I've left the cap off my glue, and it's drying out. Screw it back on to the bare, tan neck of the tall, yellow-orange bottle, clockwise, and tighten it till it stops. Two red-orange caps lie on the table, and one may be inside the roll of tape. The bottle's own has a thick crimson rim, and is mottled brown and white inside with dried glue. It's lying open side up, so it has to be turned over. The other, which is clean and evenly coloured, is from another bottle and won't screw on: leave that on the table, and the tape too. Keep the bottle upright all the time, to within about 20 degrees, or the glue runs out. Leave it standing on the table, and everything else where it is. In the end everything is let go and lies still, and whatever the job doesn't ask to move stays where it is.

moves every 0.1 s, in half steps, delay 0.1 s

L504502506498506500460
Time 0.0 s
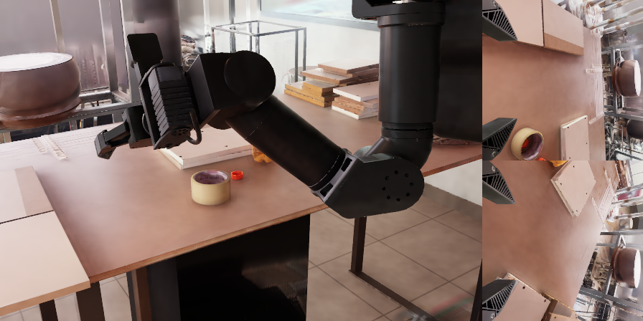C523 R604589628425559530536499593103e689562535 L450588463461558572589503546104e551583423

L507504515496512502460
L512508529492526503460e486484449
L519512542490538505460e476476430
L523520544481546507460
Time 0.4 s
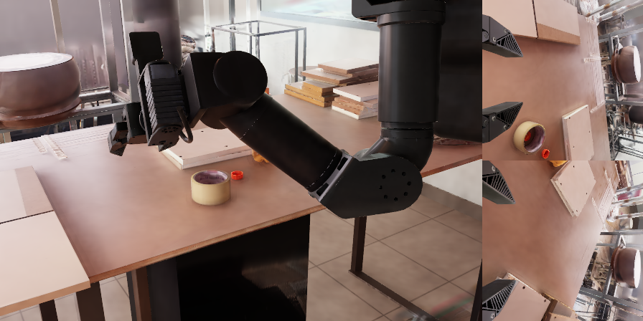C523 R604589628425559530536499593103e689562535 L452588468470559575594506534062e549582419

L524524552479550506460
L525524558481554507470
L523524558483554507484e430454450
L522524556483554507493e421446454
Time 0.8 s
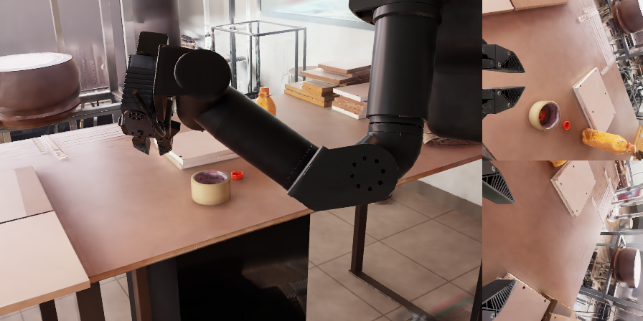C523 R604589628425559530536499593103e689562535 L457592480494567574599513496018e539576410

L522530548477554506500
L522528552479552506500
L520524556483554509500
L518526556483554509500e408442517
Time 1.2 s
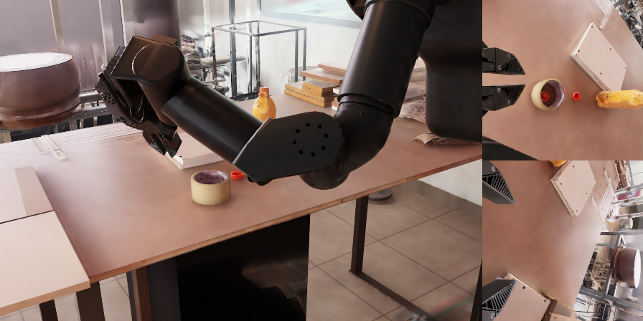C523 R604589628425559530536499593103e689562535 L463599491518577562589514457014e523567407

L516526555483552507500e407438529
L512530547481554509500
L512528553483554509500
L509528557485552509500
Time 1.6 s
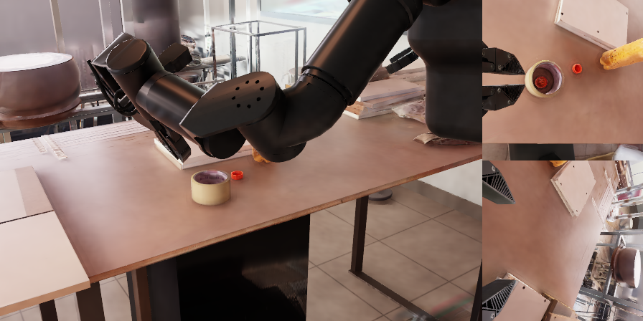C523 R604589628425559530536499593103e689562535 L468606500535584541564510424014e508558416

L513528559485552509500e448468600
L512528553487546507500e454464595
L505526543489542507500
L502518530492530505500
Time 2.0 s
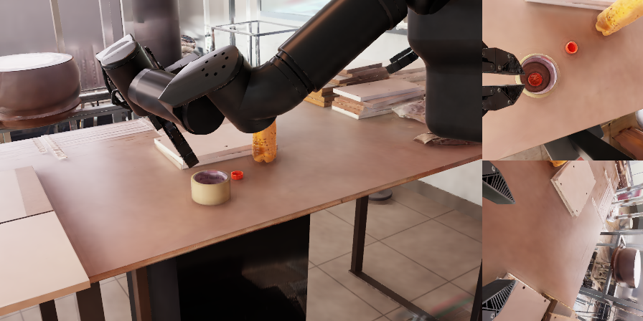C523 R604589628425559530536499593103e689562535 L471614509541589517533503406014e499554434

L504510526496518502500
L501502512498508502500e486480519
L500500506e490484501
L492498495
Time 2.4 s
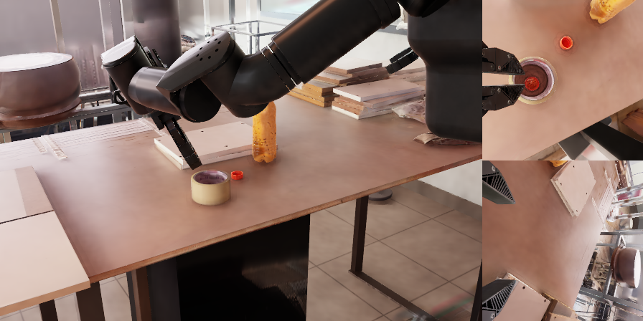C523 R604589628425559530536499593103e689562535 L473616514542590510521501402014e497551443

hold
hold
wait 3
L502502500500498498500
L506506500502496494500
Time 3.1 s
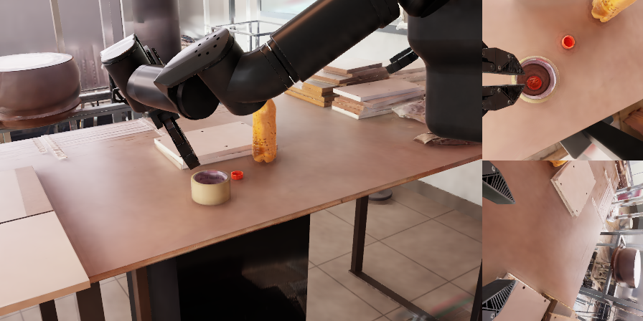C523 R604589628425559530536499593103e689562535 L472616513541591509521500402014e496550443

L506506500
L506506500500496496500e491486489
L508504503500496496500e489482487
L500506494498496498500
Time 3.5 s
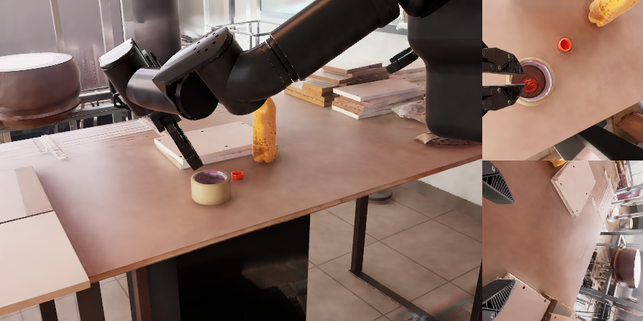C523 R604589628425559530536499593103e689562535 L473617514544589512524501403014e496550442

L504504500500496496500
L508506501500496494500
L510508501502494494500
L510508503502494494500e495490490
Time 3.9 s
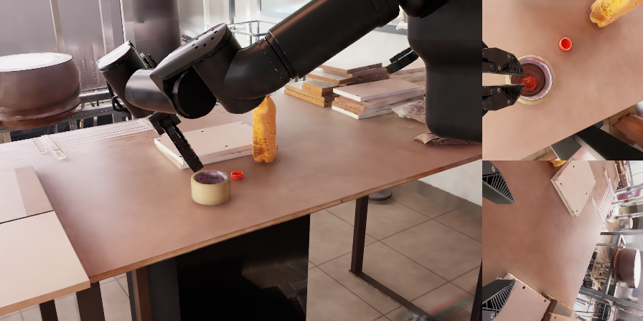C523 R604589628425559530536499593103e689562535 L474618514546588514527501404014e495548441

L510508499500496494500e491486491
L502506494498496496500
L504506498500494496500
L506508500500494496500
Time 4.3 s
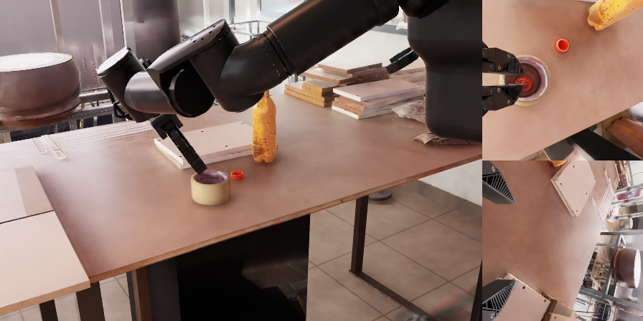C523 R604589628425559530536499593103e689562535 L476619514549586517531501405014e495547440

L508506501502496494500
L508506501502496494500
L508508501500496494500e496494496
L510508503500496494500e496492496
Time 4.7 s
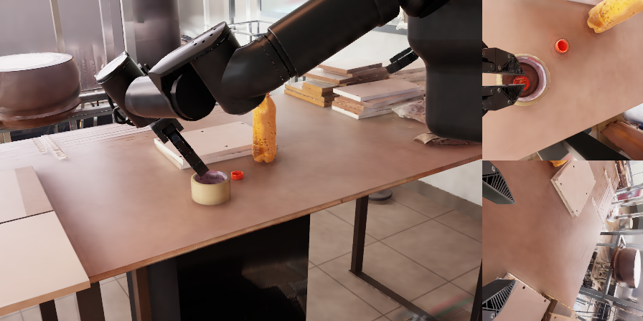C523 R604589628425559530536499593103e689562535 L477620514552583519534501406014e495548439

L504506498500496496500
L504506500
L506508498500496496500
L508508501
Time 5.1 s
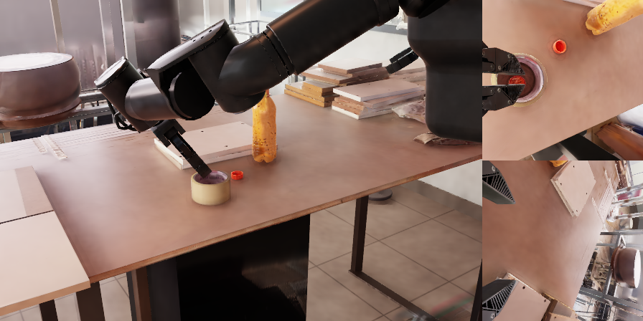C523 R604589628425559530536499593103e689562535 L478622514554582521536501407014e495548439

L506508500500496496500
L506508500
L506510502
L508510505
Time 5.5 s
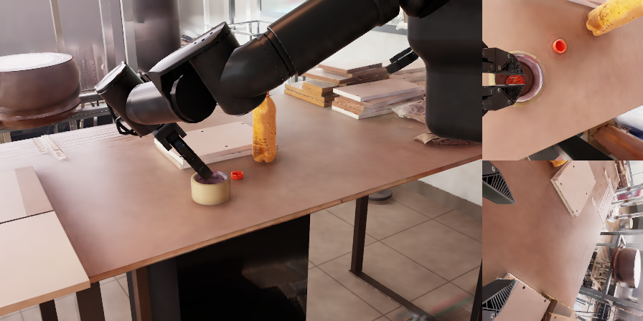C523 R604589628425559530536499593103e689562535 L479623514554581523538500408014e495548439

L508510505
L508510503e496494502
L508510501e496494502
L502508498
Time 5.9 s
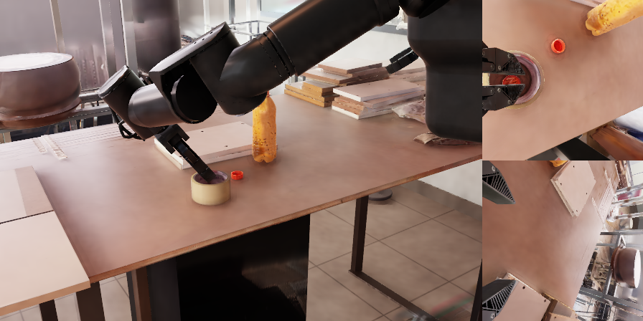C523 R604589628425559530536499593103e689562535 L481625515555580523538500408014e495548439

L502508502
L504510502
L506510502
L508510503
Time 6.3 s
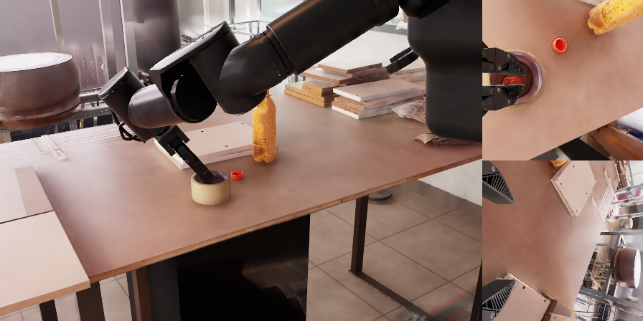C523 R604589628425559530536499593103e689562535 L480626515555581523538500408014e495548440

L508510503
L508510503
L508512503
L506512502
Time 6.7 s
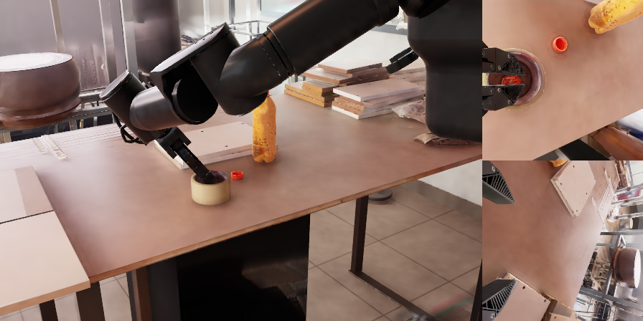C523 R604589628425559530536499593103e689562535 L481628516555581523538500408014e495549440

L506510500
L500500500
L500500500
hold
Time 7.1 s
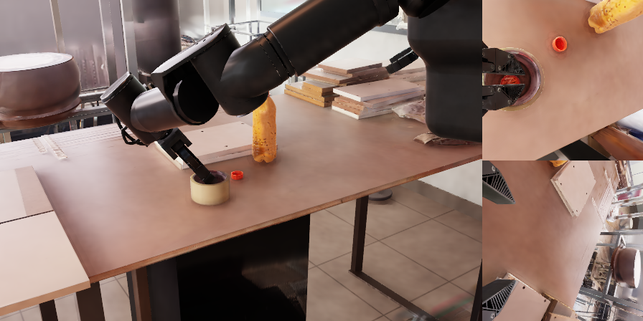C523 R604589628425559530536499593103e689562535 L481628516555580523538500408014e496549441

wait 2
L498500500
L494500498
L494500498
L494500500
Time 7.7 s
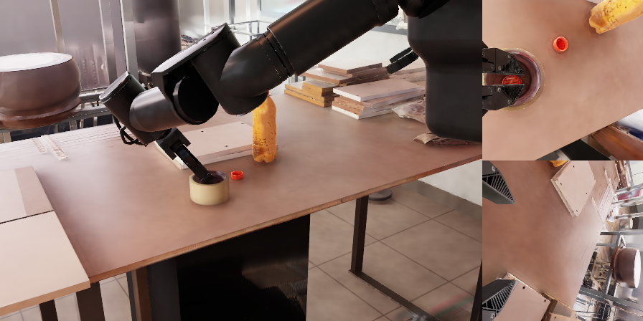C523 R604589628425559530536499593103e689562535 L481628515555581523538500408014e496549441

L494500502
L494500502
L494502500
L492502499
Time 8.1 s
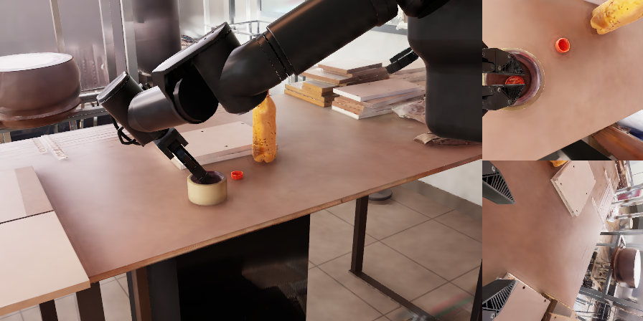C523 R604589628425559530536499593103e689562535 L479628515555581523538500408014e496549443

L492500499
L496500500
hold
L504502500
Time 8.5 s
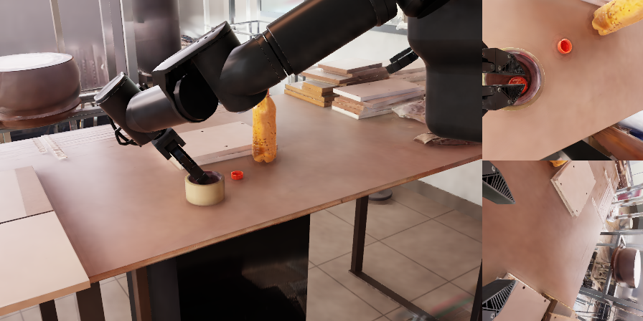C523 R604589628425559530536499593103e689562535 L478628515555581523538500408014e496549444

L506504502
L508504503
L510504503
L506504500
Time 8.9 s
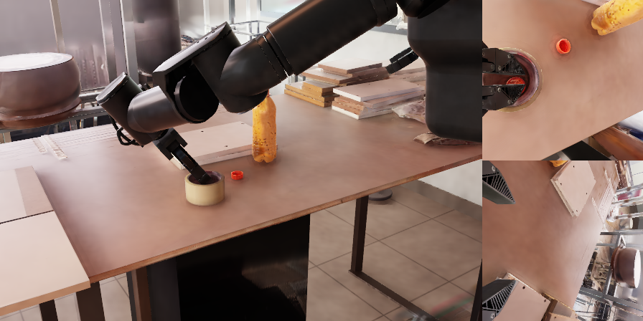C523 R604589628425559530536499593103e689562535 L480629516555581523538500408014e496549444

L504504498
L506506500
L508506501
L508506501
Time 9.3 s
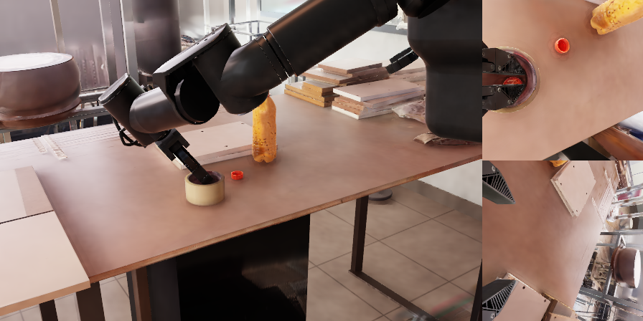C523 R604589628425559530536499593103e689562535 L480629516555581523538500408014e496549443

L506506500
L504508500e496494500
L504508500
L500506498
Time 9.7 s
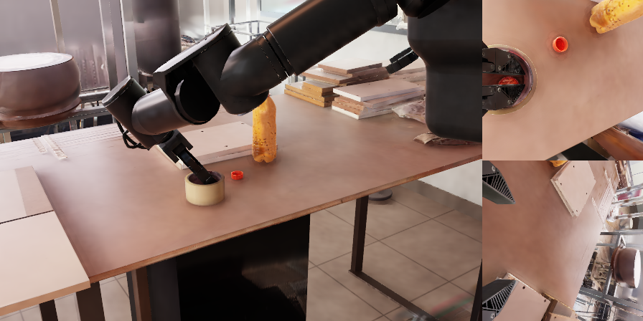C523 R604589628425559530536499593103e689562535 L482631517555581522538500407014e496549444

L500506500
L500508500
L502508500
L502504500
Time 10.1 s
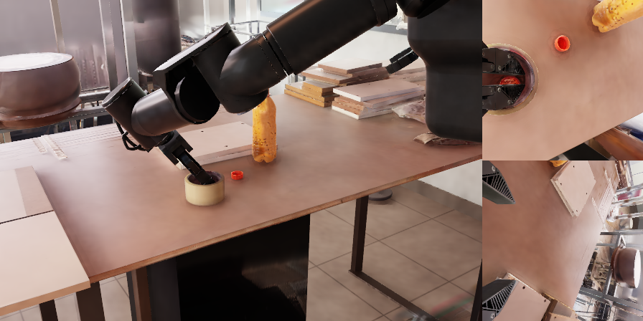C523 R604589628425559530536499593103e689562535 L482632517555581523538500408014e496549444

hold
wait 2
L502502500500502500495
L502502500500502500495
L502500500500500500495
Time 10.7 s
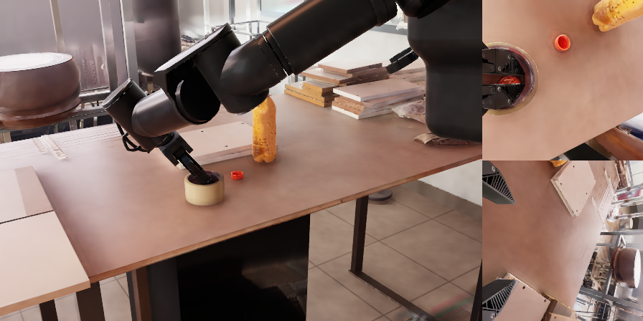C523 R604589628425559530536499593103e689562535 L482632517555581522538500407011e496550445

hold
hold
hold
hold
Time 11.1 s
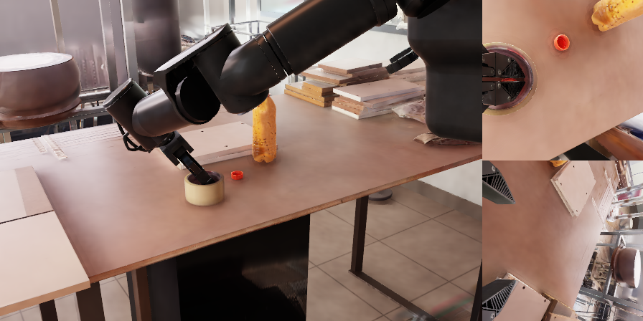C523 R604589628425559530536499593103e689562535 L482632517555581522538500407004e496550444

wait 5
L500500502500500500496
hold
hold
hold
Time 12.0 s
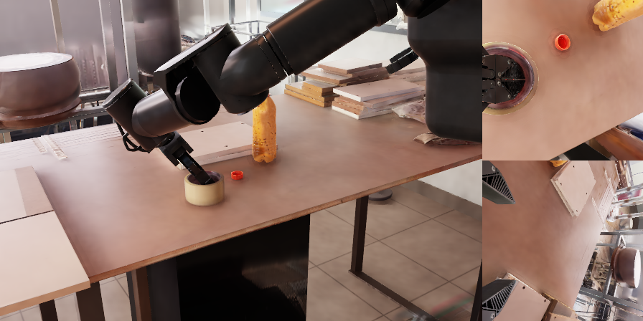C523 R604589628425559530536499593103e689562535 L482632517555581522538500407000e496549444

hold
L500500500500500500507
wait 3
L500496500
L498492500
L496486498
L494482498
L496484498
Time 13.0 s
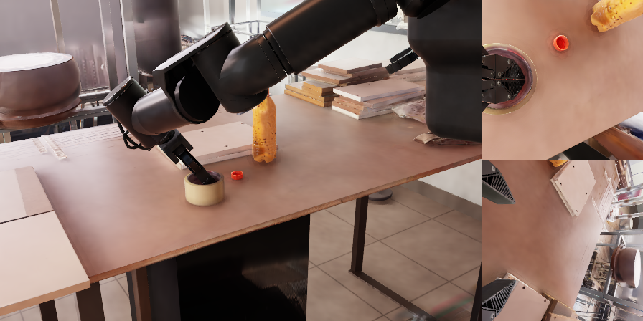C523 R604589628425559530536499593103e689562535 L482631517555581522538500407000e496549444

L496488500
L498494500
L498496500
hold
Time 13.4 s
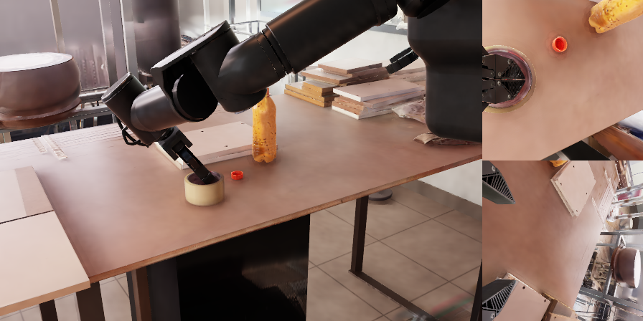C523 R604589628425559530536499593103e689562535 L482629517555581522538500407000e495548442

hold
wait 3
R493494491504496502460 L498492500
R485488483508492505460 L496484500
R469478461513486509460 L492466499
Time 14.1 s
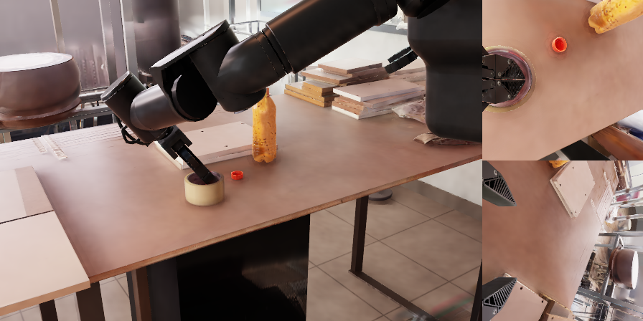C523 R603588627424558530534497594091e689562534 L481628517555581522538500407000e495548442

R454468446521480512473 L490454499
R441464429527472516489 L492438503504498494500
R434464418529468518500 L498430506505496486500
R431470412529468518500 L505428508508492475500
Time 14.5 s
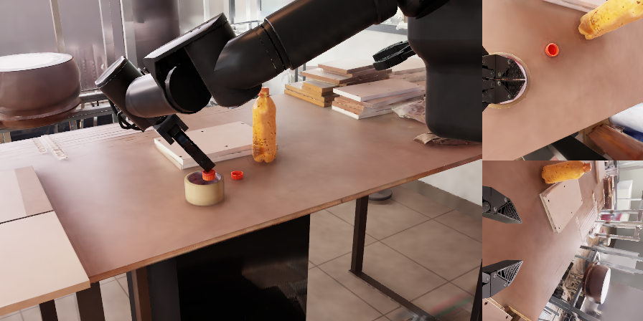C523 R593580616414545525519482597057e689564526 L481618517558578524539499408000e493545439

R429472412529468518500 L515426513513490465500
R429476410529468518500 L523430516513488457500
R429478412529468518500 L533432519514486453500
R427480412529468518500e495504508 L538436521514486451500
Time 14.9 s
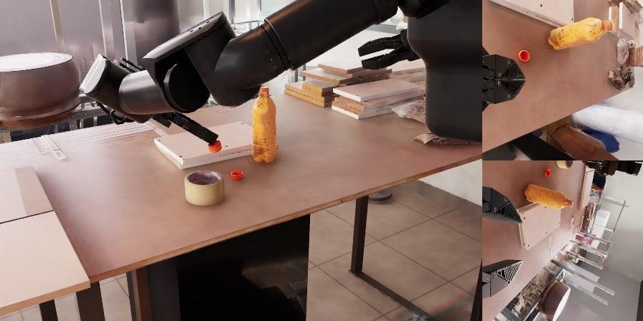C523 R578573598405528512500461592056e687565520 L484601520574557535545496411000e493545438

R425478412528468520500e492506521 L541438517514488451500
R425480410531466519500 L544440522514488451500
R425480412531468519500 L546440522516486451500
R425478414530468521500 L548442522514486451500
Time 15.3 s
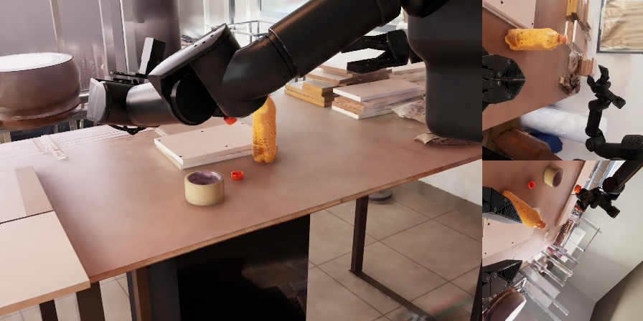C523 R563569580401514494487441579056e684568524 L492586525585522548551489415000e496549436

R423478414530466521500 L549446518514488451500
R423476416531466519500 L551446520514488449500
R423474416530468521500 L553450520514488449500
R423476416530468521500 L555452520514488451500
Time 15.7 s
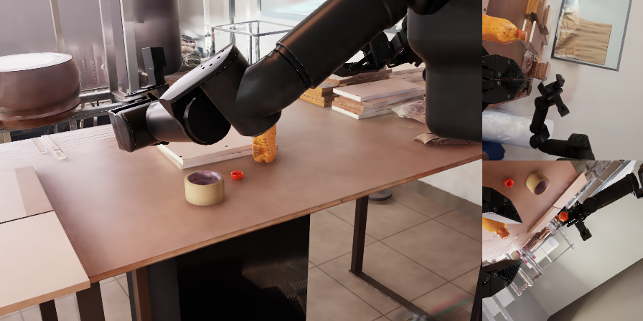C523 R548565562404505473479422559056e674574532 L501572530581485557554479419000e501555430

R421476415530466521500 L556452523514488451500
R428476426528470520500 L554458522512490455500
R435478437525474518500 L551464520511492459500
R453482456517482511500 L537476515508494471500
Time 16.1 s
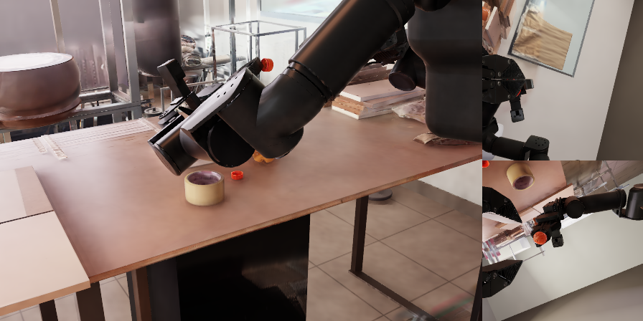C523 R534562546412501453480409537056e659578542 L510561535565454561553469421000e507562425

R468486471511488507500 L527488510506496480500
R485494487506494504500 L512494505503498492500
R496498496 L506500500
hold
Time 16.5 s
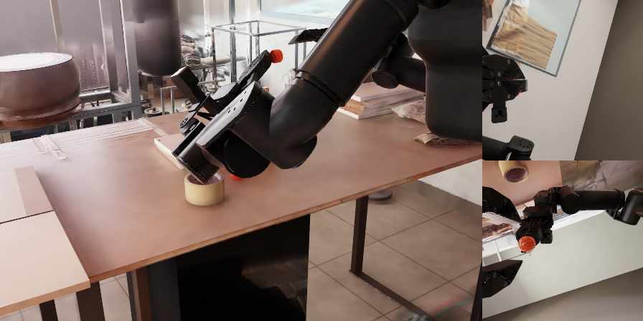C523 R528560541416500446482406529056e651579546 L515558537558445561551466421000e512566424

hold
hold
R492498495500500500488
R485498491500500500488
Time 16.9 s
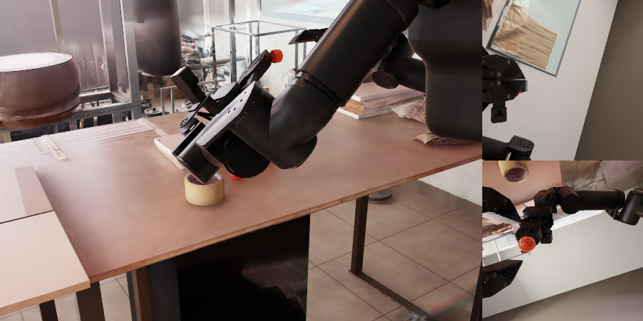C523 R528560540416500446482406529055e651579546 L515558537558445561551466421000e512566424

R469494481500500500490
R458492475
R460490473e477500508
R466492477498500502500e485498515
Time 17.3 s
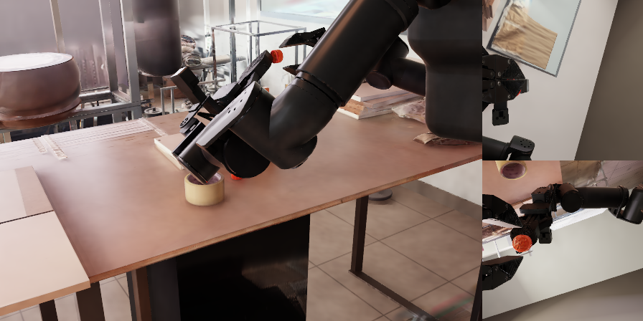C523 R522559537415500447482406529044e647580545 L515558537558445561551466421000e512566424

R479498484
R487500489
R492500497500500500471
R496498500500500500471e501496510
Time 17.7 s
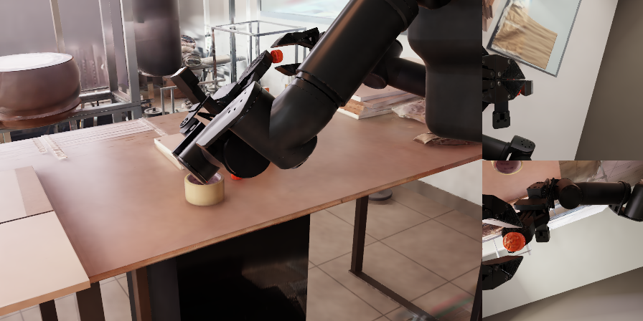C523 R518558534415499447482406529040e645580547 L515558537558445561551466421000e512566424

R498498502500500500479e503496510
R500500500500500500487
R500500500500500500487
R500500500500500500487
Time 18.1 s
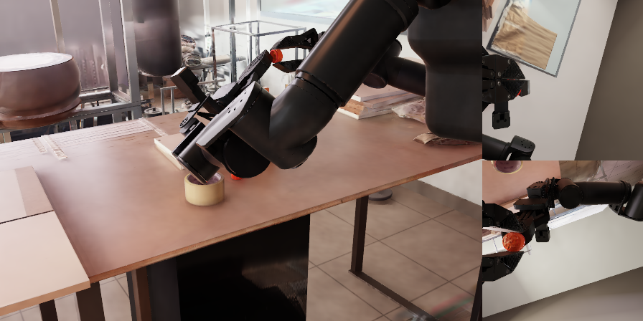C523 R517558534415499447483406529029e645580547 L515558537558445561551466421000e512566424

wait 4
L500500500500500500514
L500500500500500500512
L500500500500500498509
hold
hold
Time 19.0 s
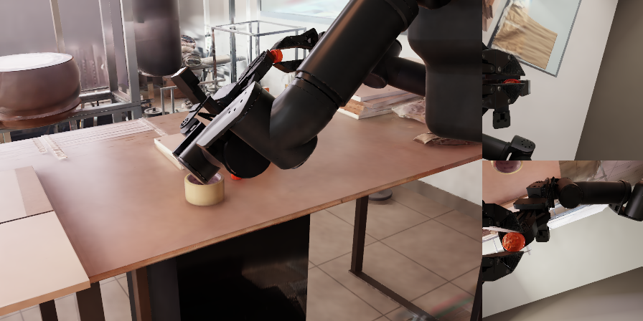C523 R517558534415499447483406529029e645580547 L515558537558445561551466421011e512566424

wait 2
L498500500
L496500498
L489508491
L483518485498498502500
R502500504504498498490e504490526 L475534482491492509500
R501502508508496495490e503486536 L472546478487486515500
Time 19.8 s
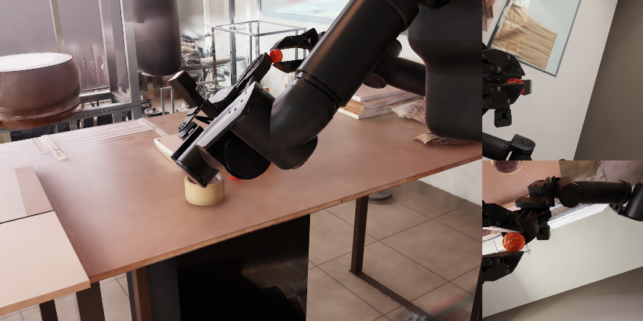C523 R517558534416499446482406529029e645579549 L513560535557446561552466422012e512565423

R505504518519490487490 L473560484480478520540
R504504524527486484490 L481570492474474526540
R501504538536484479490 L492572499472472530540
R501504540540480475490 L500572506469470532540
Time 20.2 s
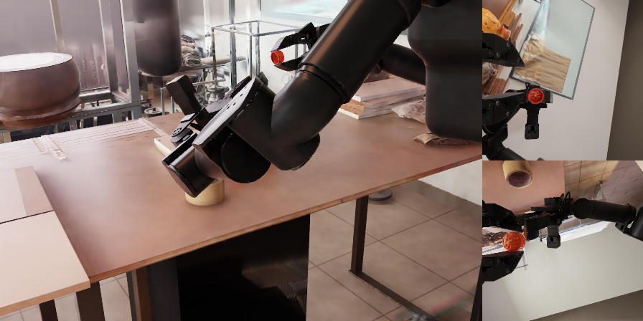C523 R519560538421517441470405513029e643574560 L508573534553466578569465437045e511562415

R496500544544480477490 L509570513469470532540
R492502546544480477490 L515568517469472532540e513484457
R490500543542478475490 L518564524472472530527e515490465
R488500543542478475490 L516560529472470530515
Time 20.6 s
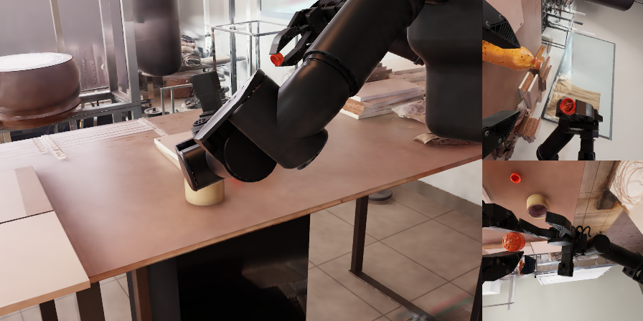C523 R519563546437549440453414480029e632562576 L509587539537496593589473463093e512558406

R487500543544480477490 L522558532472472530505
R485500541542480477490 L521552536472472530500
R485502539542478477490 L519546536474476528500
R483504539542478475490 L517534537478480524500
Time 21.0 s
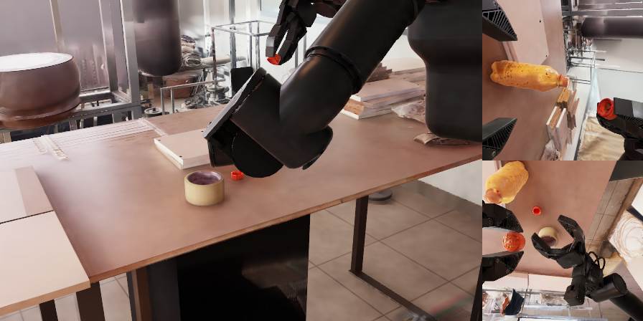C523 R518565555457576451444435449029e616547584 L511601546513524596599489489104e513557403

R483504539542478475490e421402512 L512518531487486517500
R483506537542478475490e423398504 L512504523495492512500e511522515
R488512545544480473490 L503502510498496506500e509514507
R487514537542480473490 L504498504
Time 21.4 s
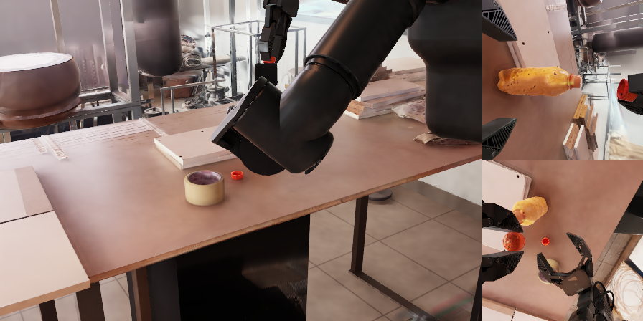C523 R515568564479594472444465424029e600530585 L513605551501534594600500499104e514560407

R488514529538480477490
R490514529536482479490
R494510524525488486490
R497506516517494491490
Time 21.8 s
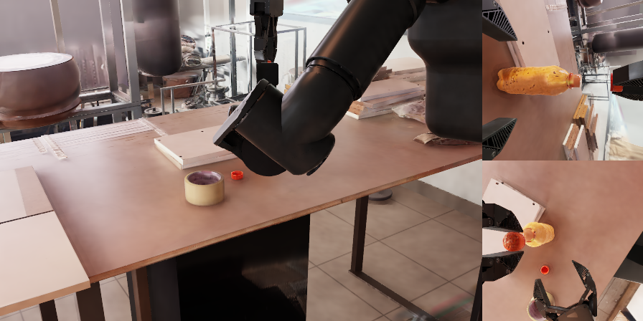C523 R514571569497600494452494412029e586517578 L513605551500534594600500500104e515561407

R499504508508498495490
Re494486496
hold
hold
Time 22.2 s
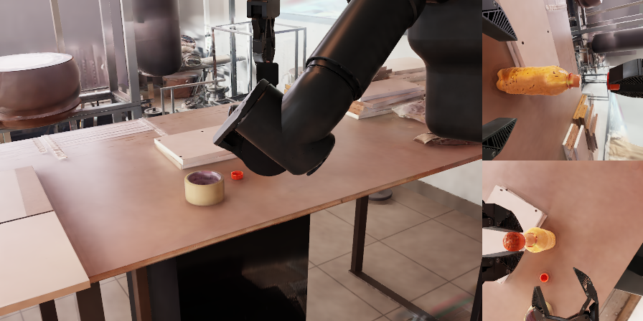C523 R513572571500600500453500412029e583514575 L513605551500534594600500500104e515561407

hold
hold
R500504500 L499504512
R500508500 L500508522
R500516500 L500518548
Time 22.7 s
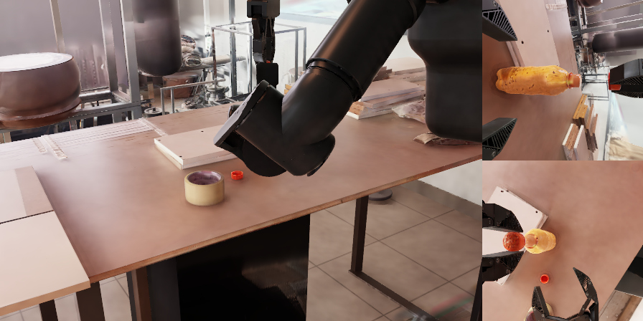C523 R513572571500600500453500412029e583513575 L513606552500534594600500500104e515562409

R500522500e500486502 L501526568
R500528500e500484502 L502524578502500500484
R503528514 L502522580502500500484
R501528508 L500522572500500500487
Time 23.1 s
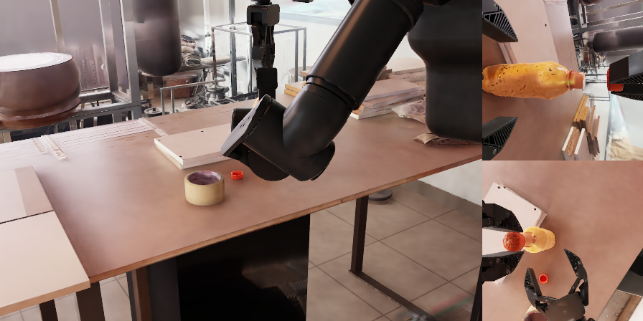C523 R513577572500600500453500412029e583512575 L514612567500534594600500500093e518569422

R500528500 L501518566500500500494
R500520496e502490502 L498512548e518520546
R500512496e504484504 L499506532e518516532
R501502508 L497504514500498500460
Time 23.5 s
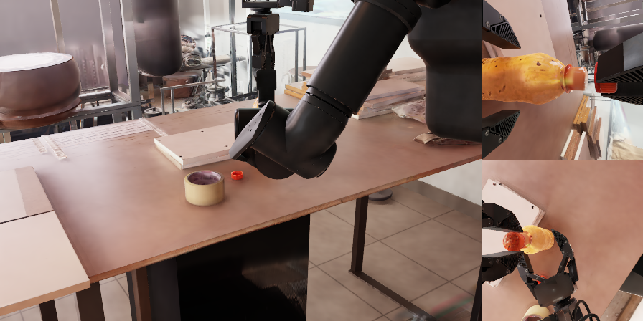C523 R513581571500600499454499411029e583513575 L514614576501534594600500499088e520573431

L500504504500500500460
L498502500500500502464
L498502500500500502481
L498502500500500500481
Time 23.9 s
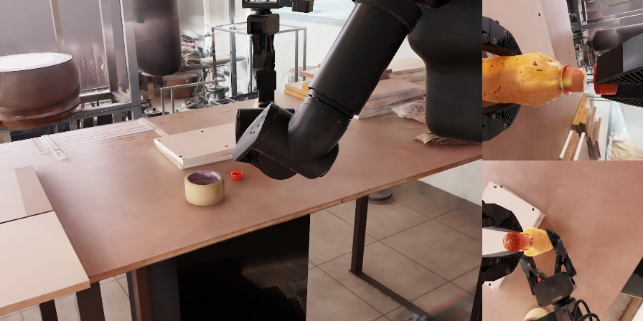C523 R513582572500600500453500412029e583511575 L514615577501534594600500499064e521574433

L498502498500500500481
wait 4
R502504498
R504508498
R504508498
R502510500
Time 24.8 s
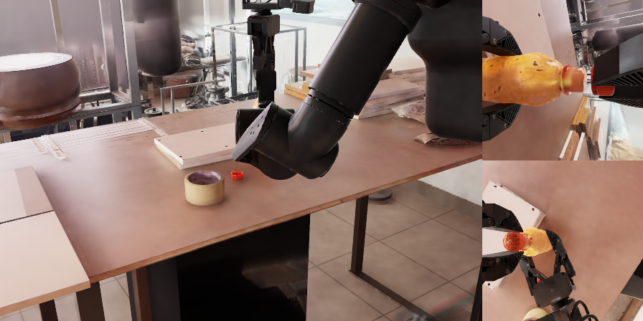C523 R513582571500600500454500411029e583512575 L514615577501534594600500499064e521574433

R500512500
R502510500
R500510496
R500512498
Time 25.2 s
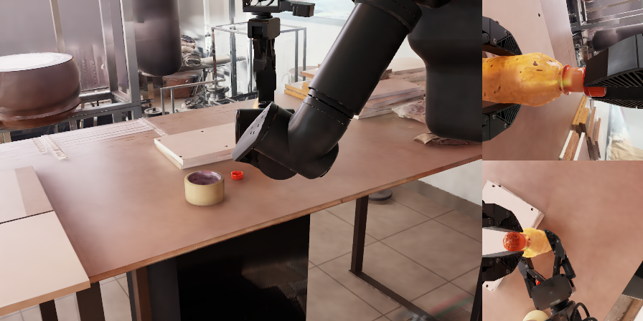C523 R514584572500600500454501411029e583512575 L514615577501534594600500499064e521574432

R500510498
R500510498
R500512498
R500510498
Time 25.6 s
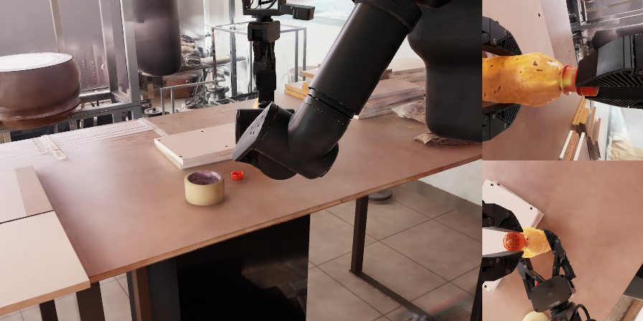C523 R514586571500600500454500411029e583513575 L514615577501534594600500499064e521574432

R502506500
hold
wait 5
R500502502500512502490
R500504502500524502490
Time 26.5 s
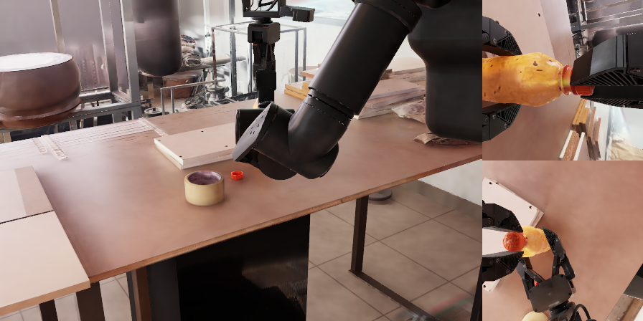C523 R513587571500600500450500413029e585514577 L514615577501534594600500499064e521574432

R502504500500532500490
R502504500500536500490
R502504500500540500490
R502502500500544500490
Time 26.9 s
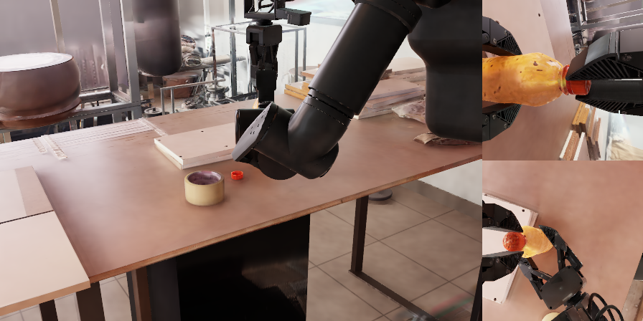C523 R513588571500600500429500430029e591516582 L514615577501534594600500499064e521574432

R502502500500550500490
R502502500500554502490
R502504500500558502490
R502506500500560500490
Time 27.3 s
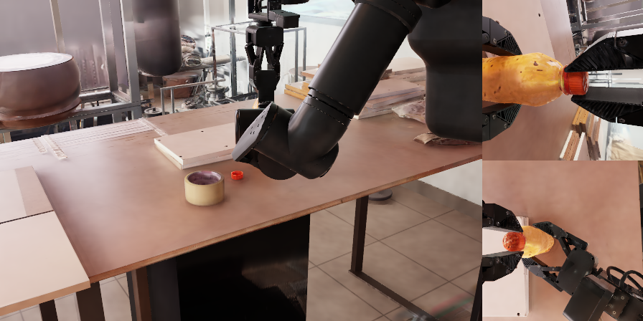C523 R513589571499600500409499458029e596517585 L514615577501534594600500499064e521574432

R502506500500560500490
R502504500500560500490e504496502
R502504500500560500490e496494498
R502504500502558500490
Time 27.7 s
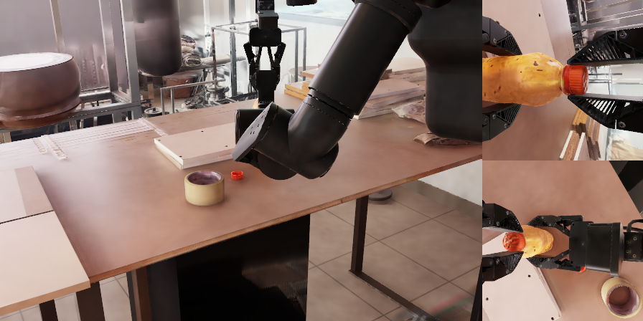C523 R513589571499600500400499502029e598518587 L514615577501534594600500499064e521574432

R502504500502560500490
R502504500500560498490
R502504500500560498490
R500506500500562500490
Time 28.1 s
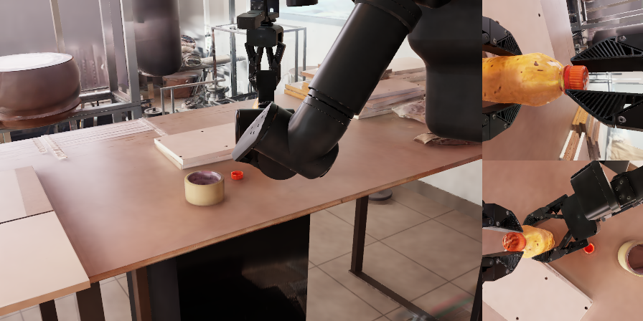C523 R513589571500600501411499545029e595518584 L514615577501534594600500499064e521574432

R500506498500562500490
R500500500500500500486
R500500500500500500485
R504500504500516500486
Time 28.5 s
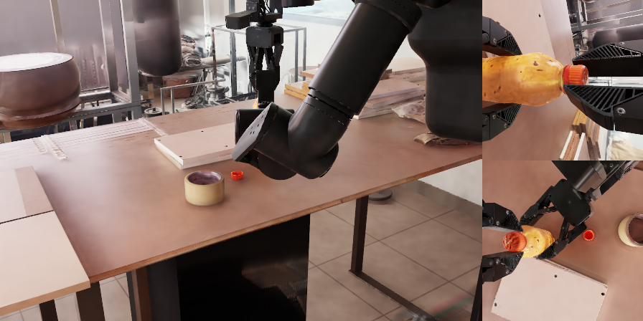C523 R513589571500600501424499565030e591519582 L514615577501534594600500499064e521574432

R500500500500508500490
hold
hold
R500500500500502500526 L498500502500500500530
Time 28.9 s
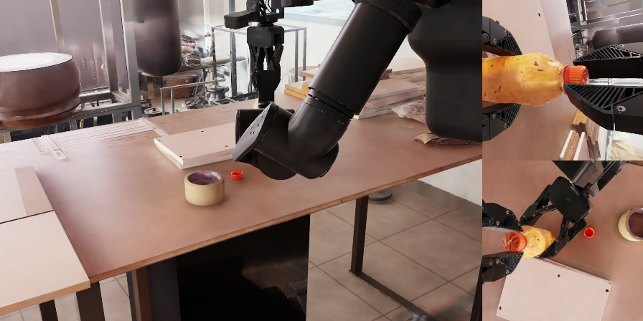C523 R514589571500600501427499568030e591519581 L514615577501534594600500499064e521574432

R500500500500502500526 L498500502500500500530
R498500500500500500522 L500498502500500500525
R498500500500500500509 L504490504502500500511
L504490504
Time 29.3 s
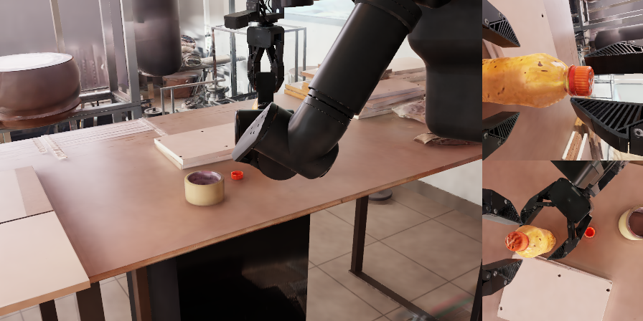C523 R514589572500600501427499569054e591519581 L513616577500535594600500500092e521574432

L502494504
L502496502
hold
R500492500 L501494488
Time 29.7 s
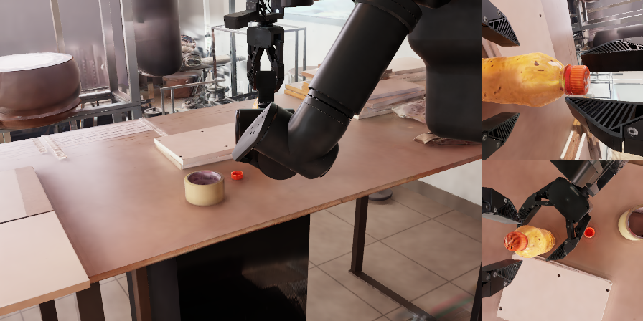C523 R514589572500600501427499569055e591519581 L514615577500534594600500500093e521574432

R500486500 L500490476
R500464500 L496486446
R500448500 L496482423
R498438504 L497482413
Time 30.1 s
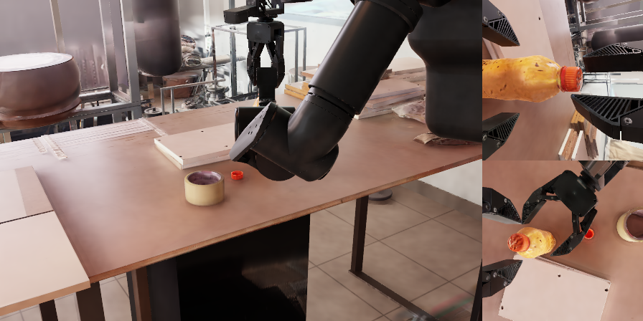C523 R514585571500600501427500568055e590516581 L514611571500533594600500500093e520572426

R500436506 L499482414
R500450504e502448502 L499488436e503476438
R500466504e500454500 L500494454e507484458
R499480508 L502500476
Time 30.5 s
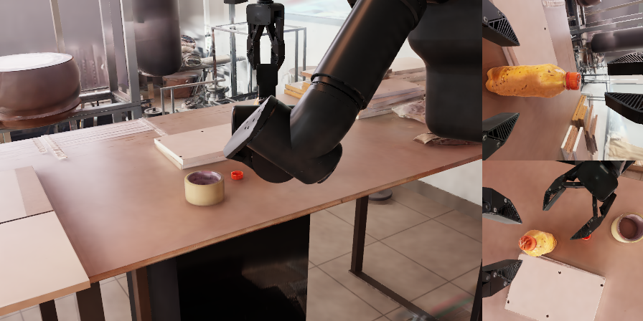C523 R514574571500600500427500568055e590508582 L513607557500533594600500500093e519567413

R500492506 L501504490
L500502496
hold
hold
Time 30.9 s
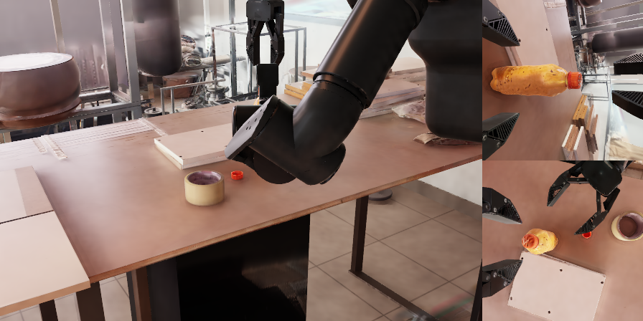C523 R514573571500600501427499569055e590506582 L513607555500534594600500500093e519566410

hold
hold
hold
hold
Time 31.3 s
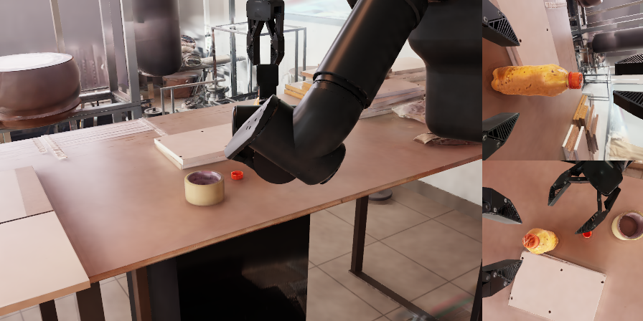C523 R514573572500600501427499569055e590506582 L513607555500534594600500500093e519566410

hold
hold
hold
hold
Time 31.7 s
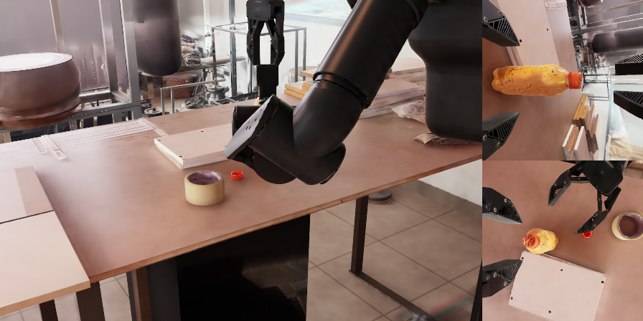C523 R514573572500600501427499569055e590506582 L513607555500534594600500500093e519566410

hold
hold
hold
hold
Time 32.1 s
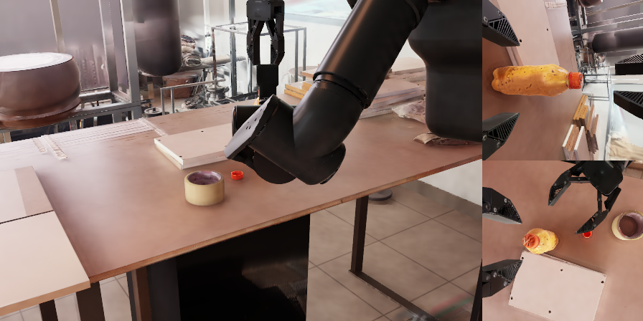C523 R514573572500600501427499569055e590506582 L513607555500534594600500500093e519566410

done
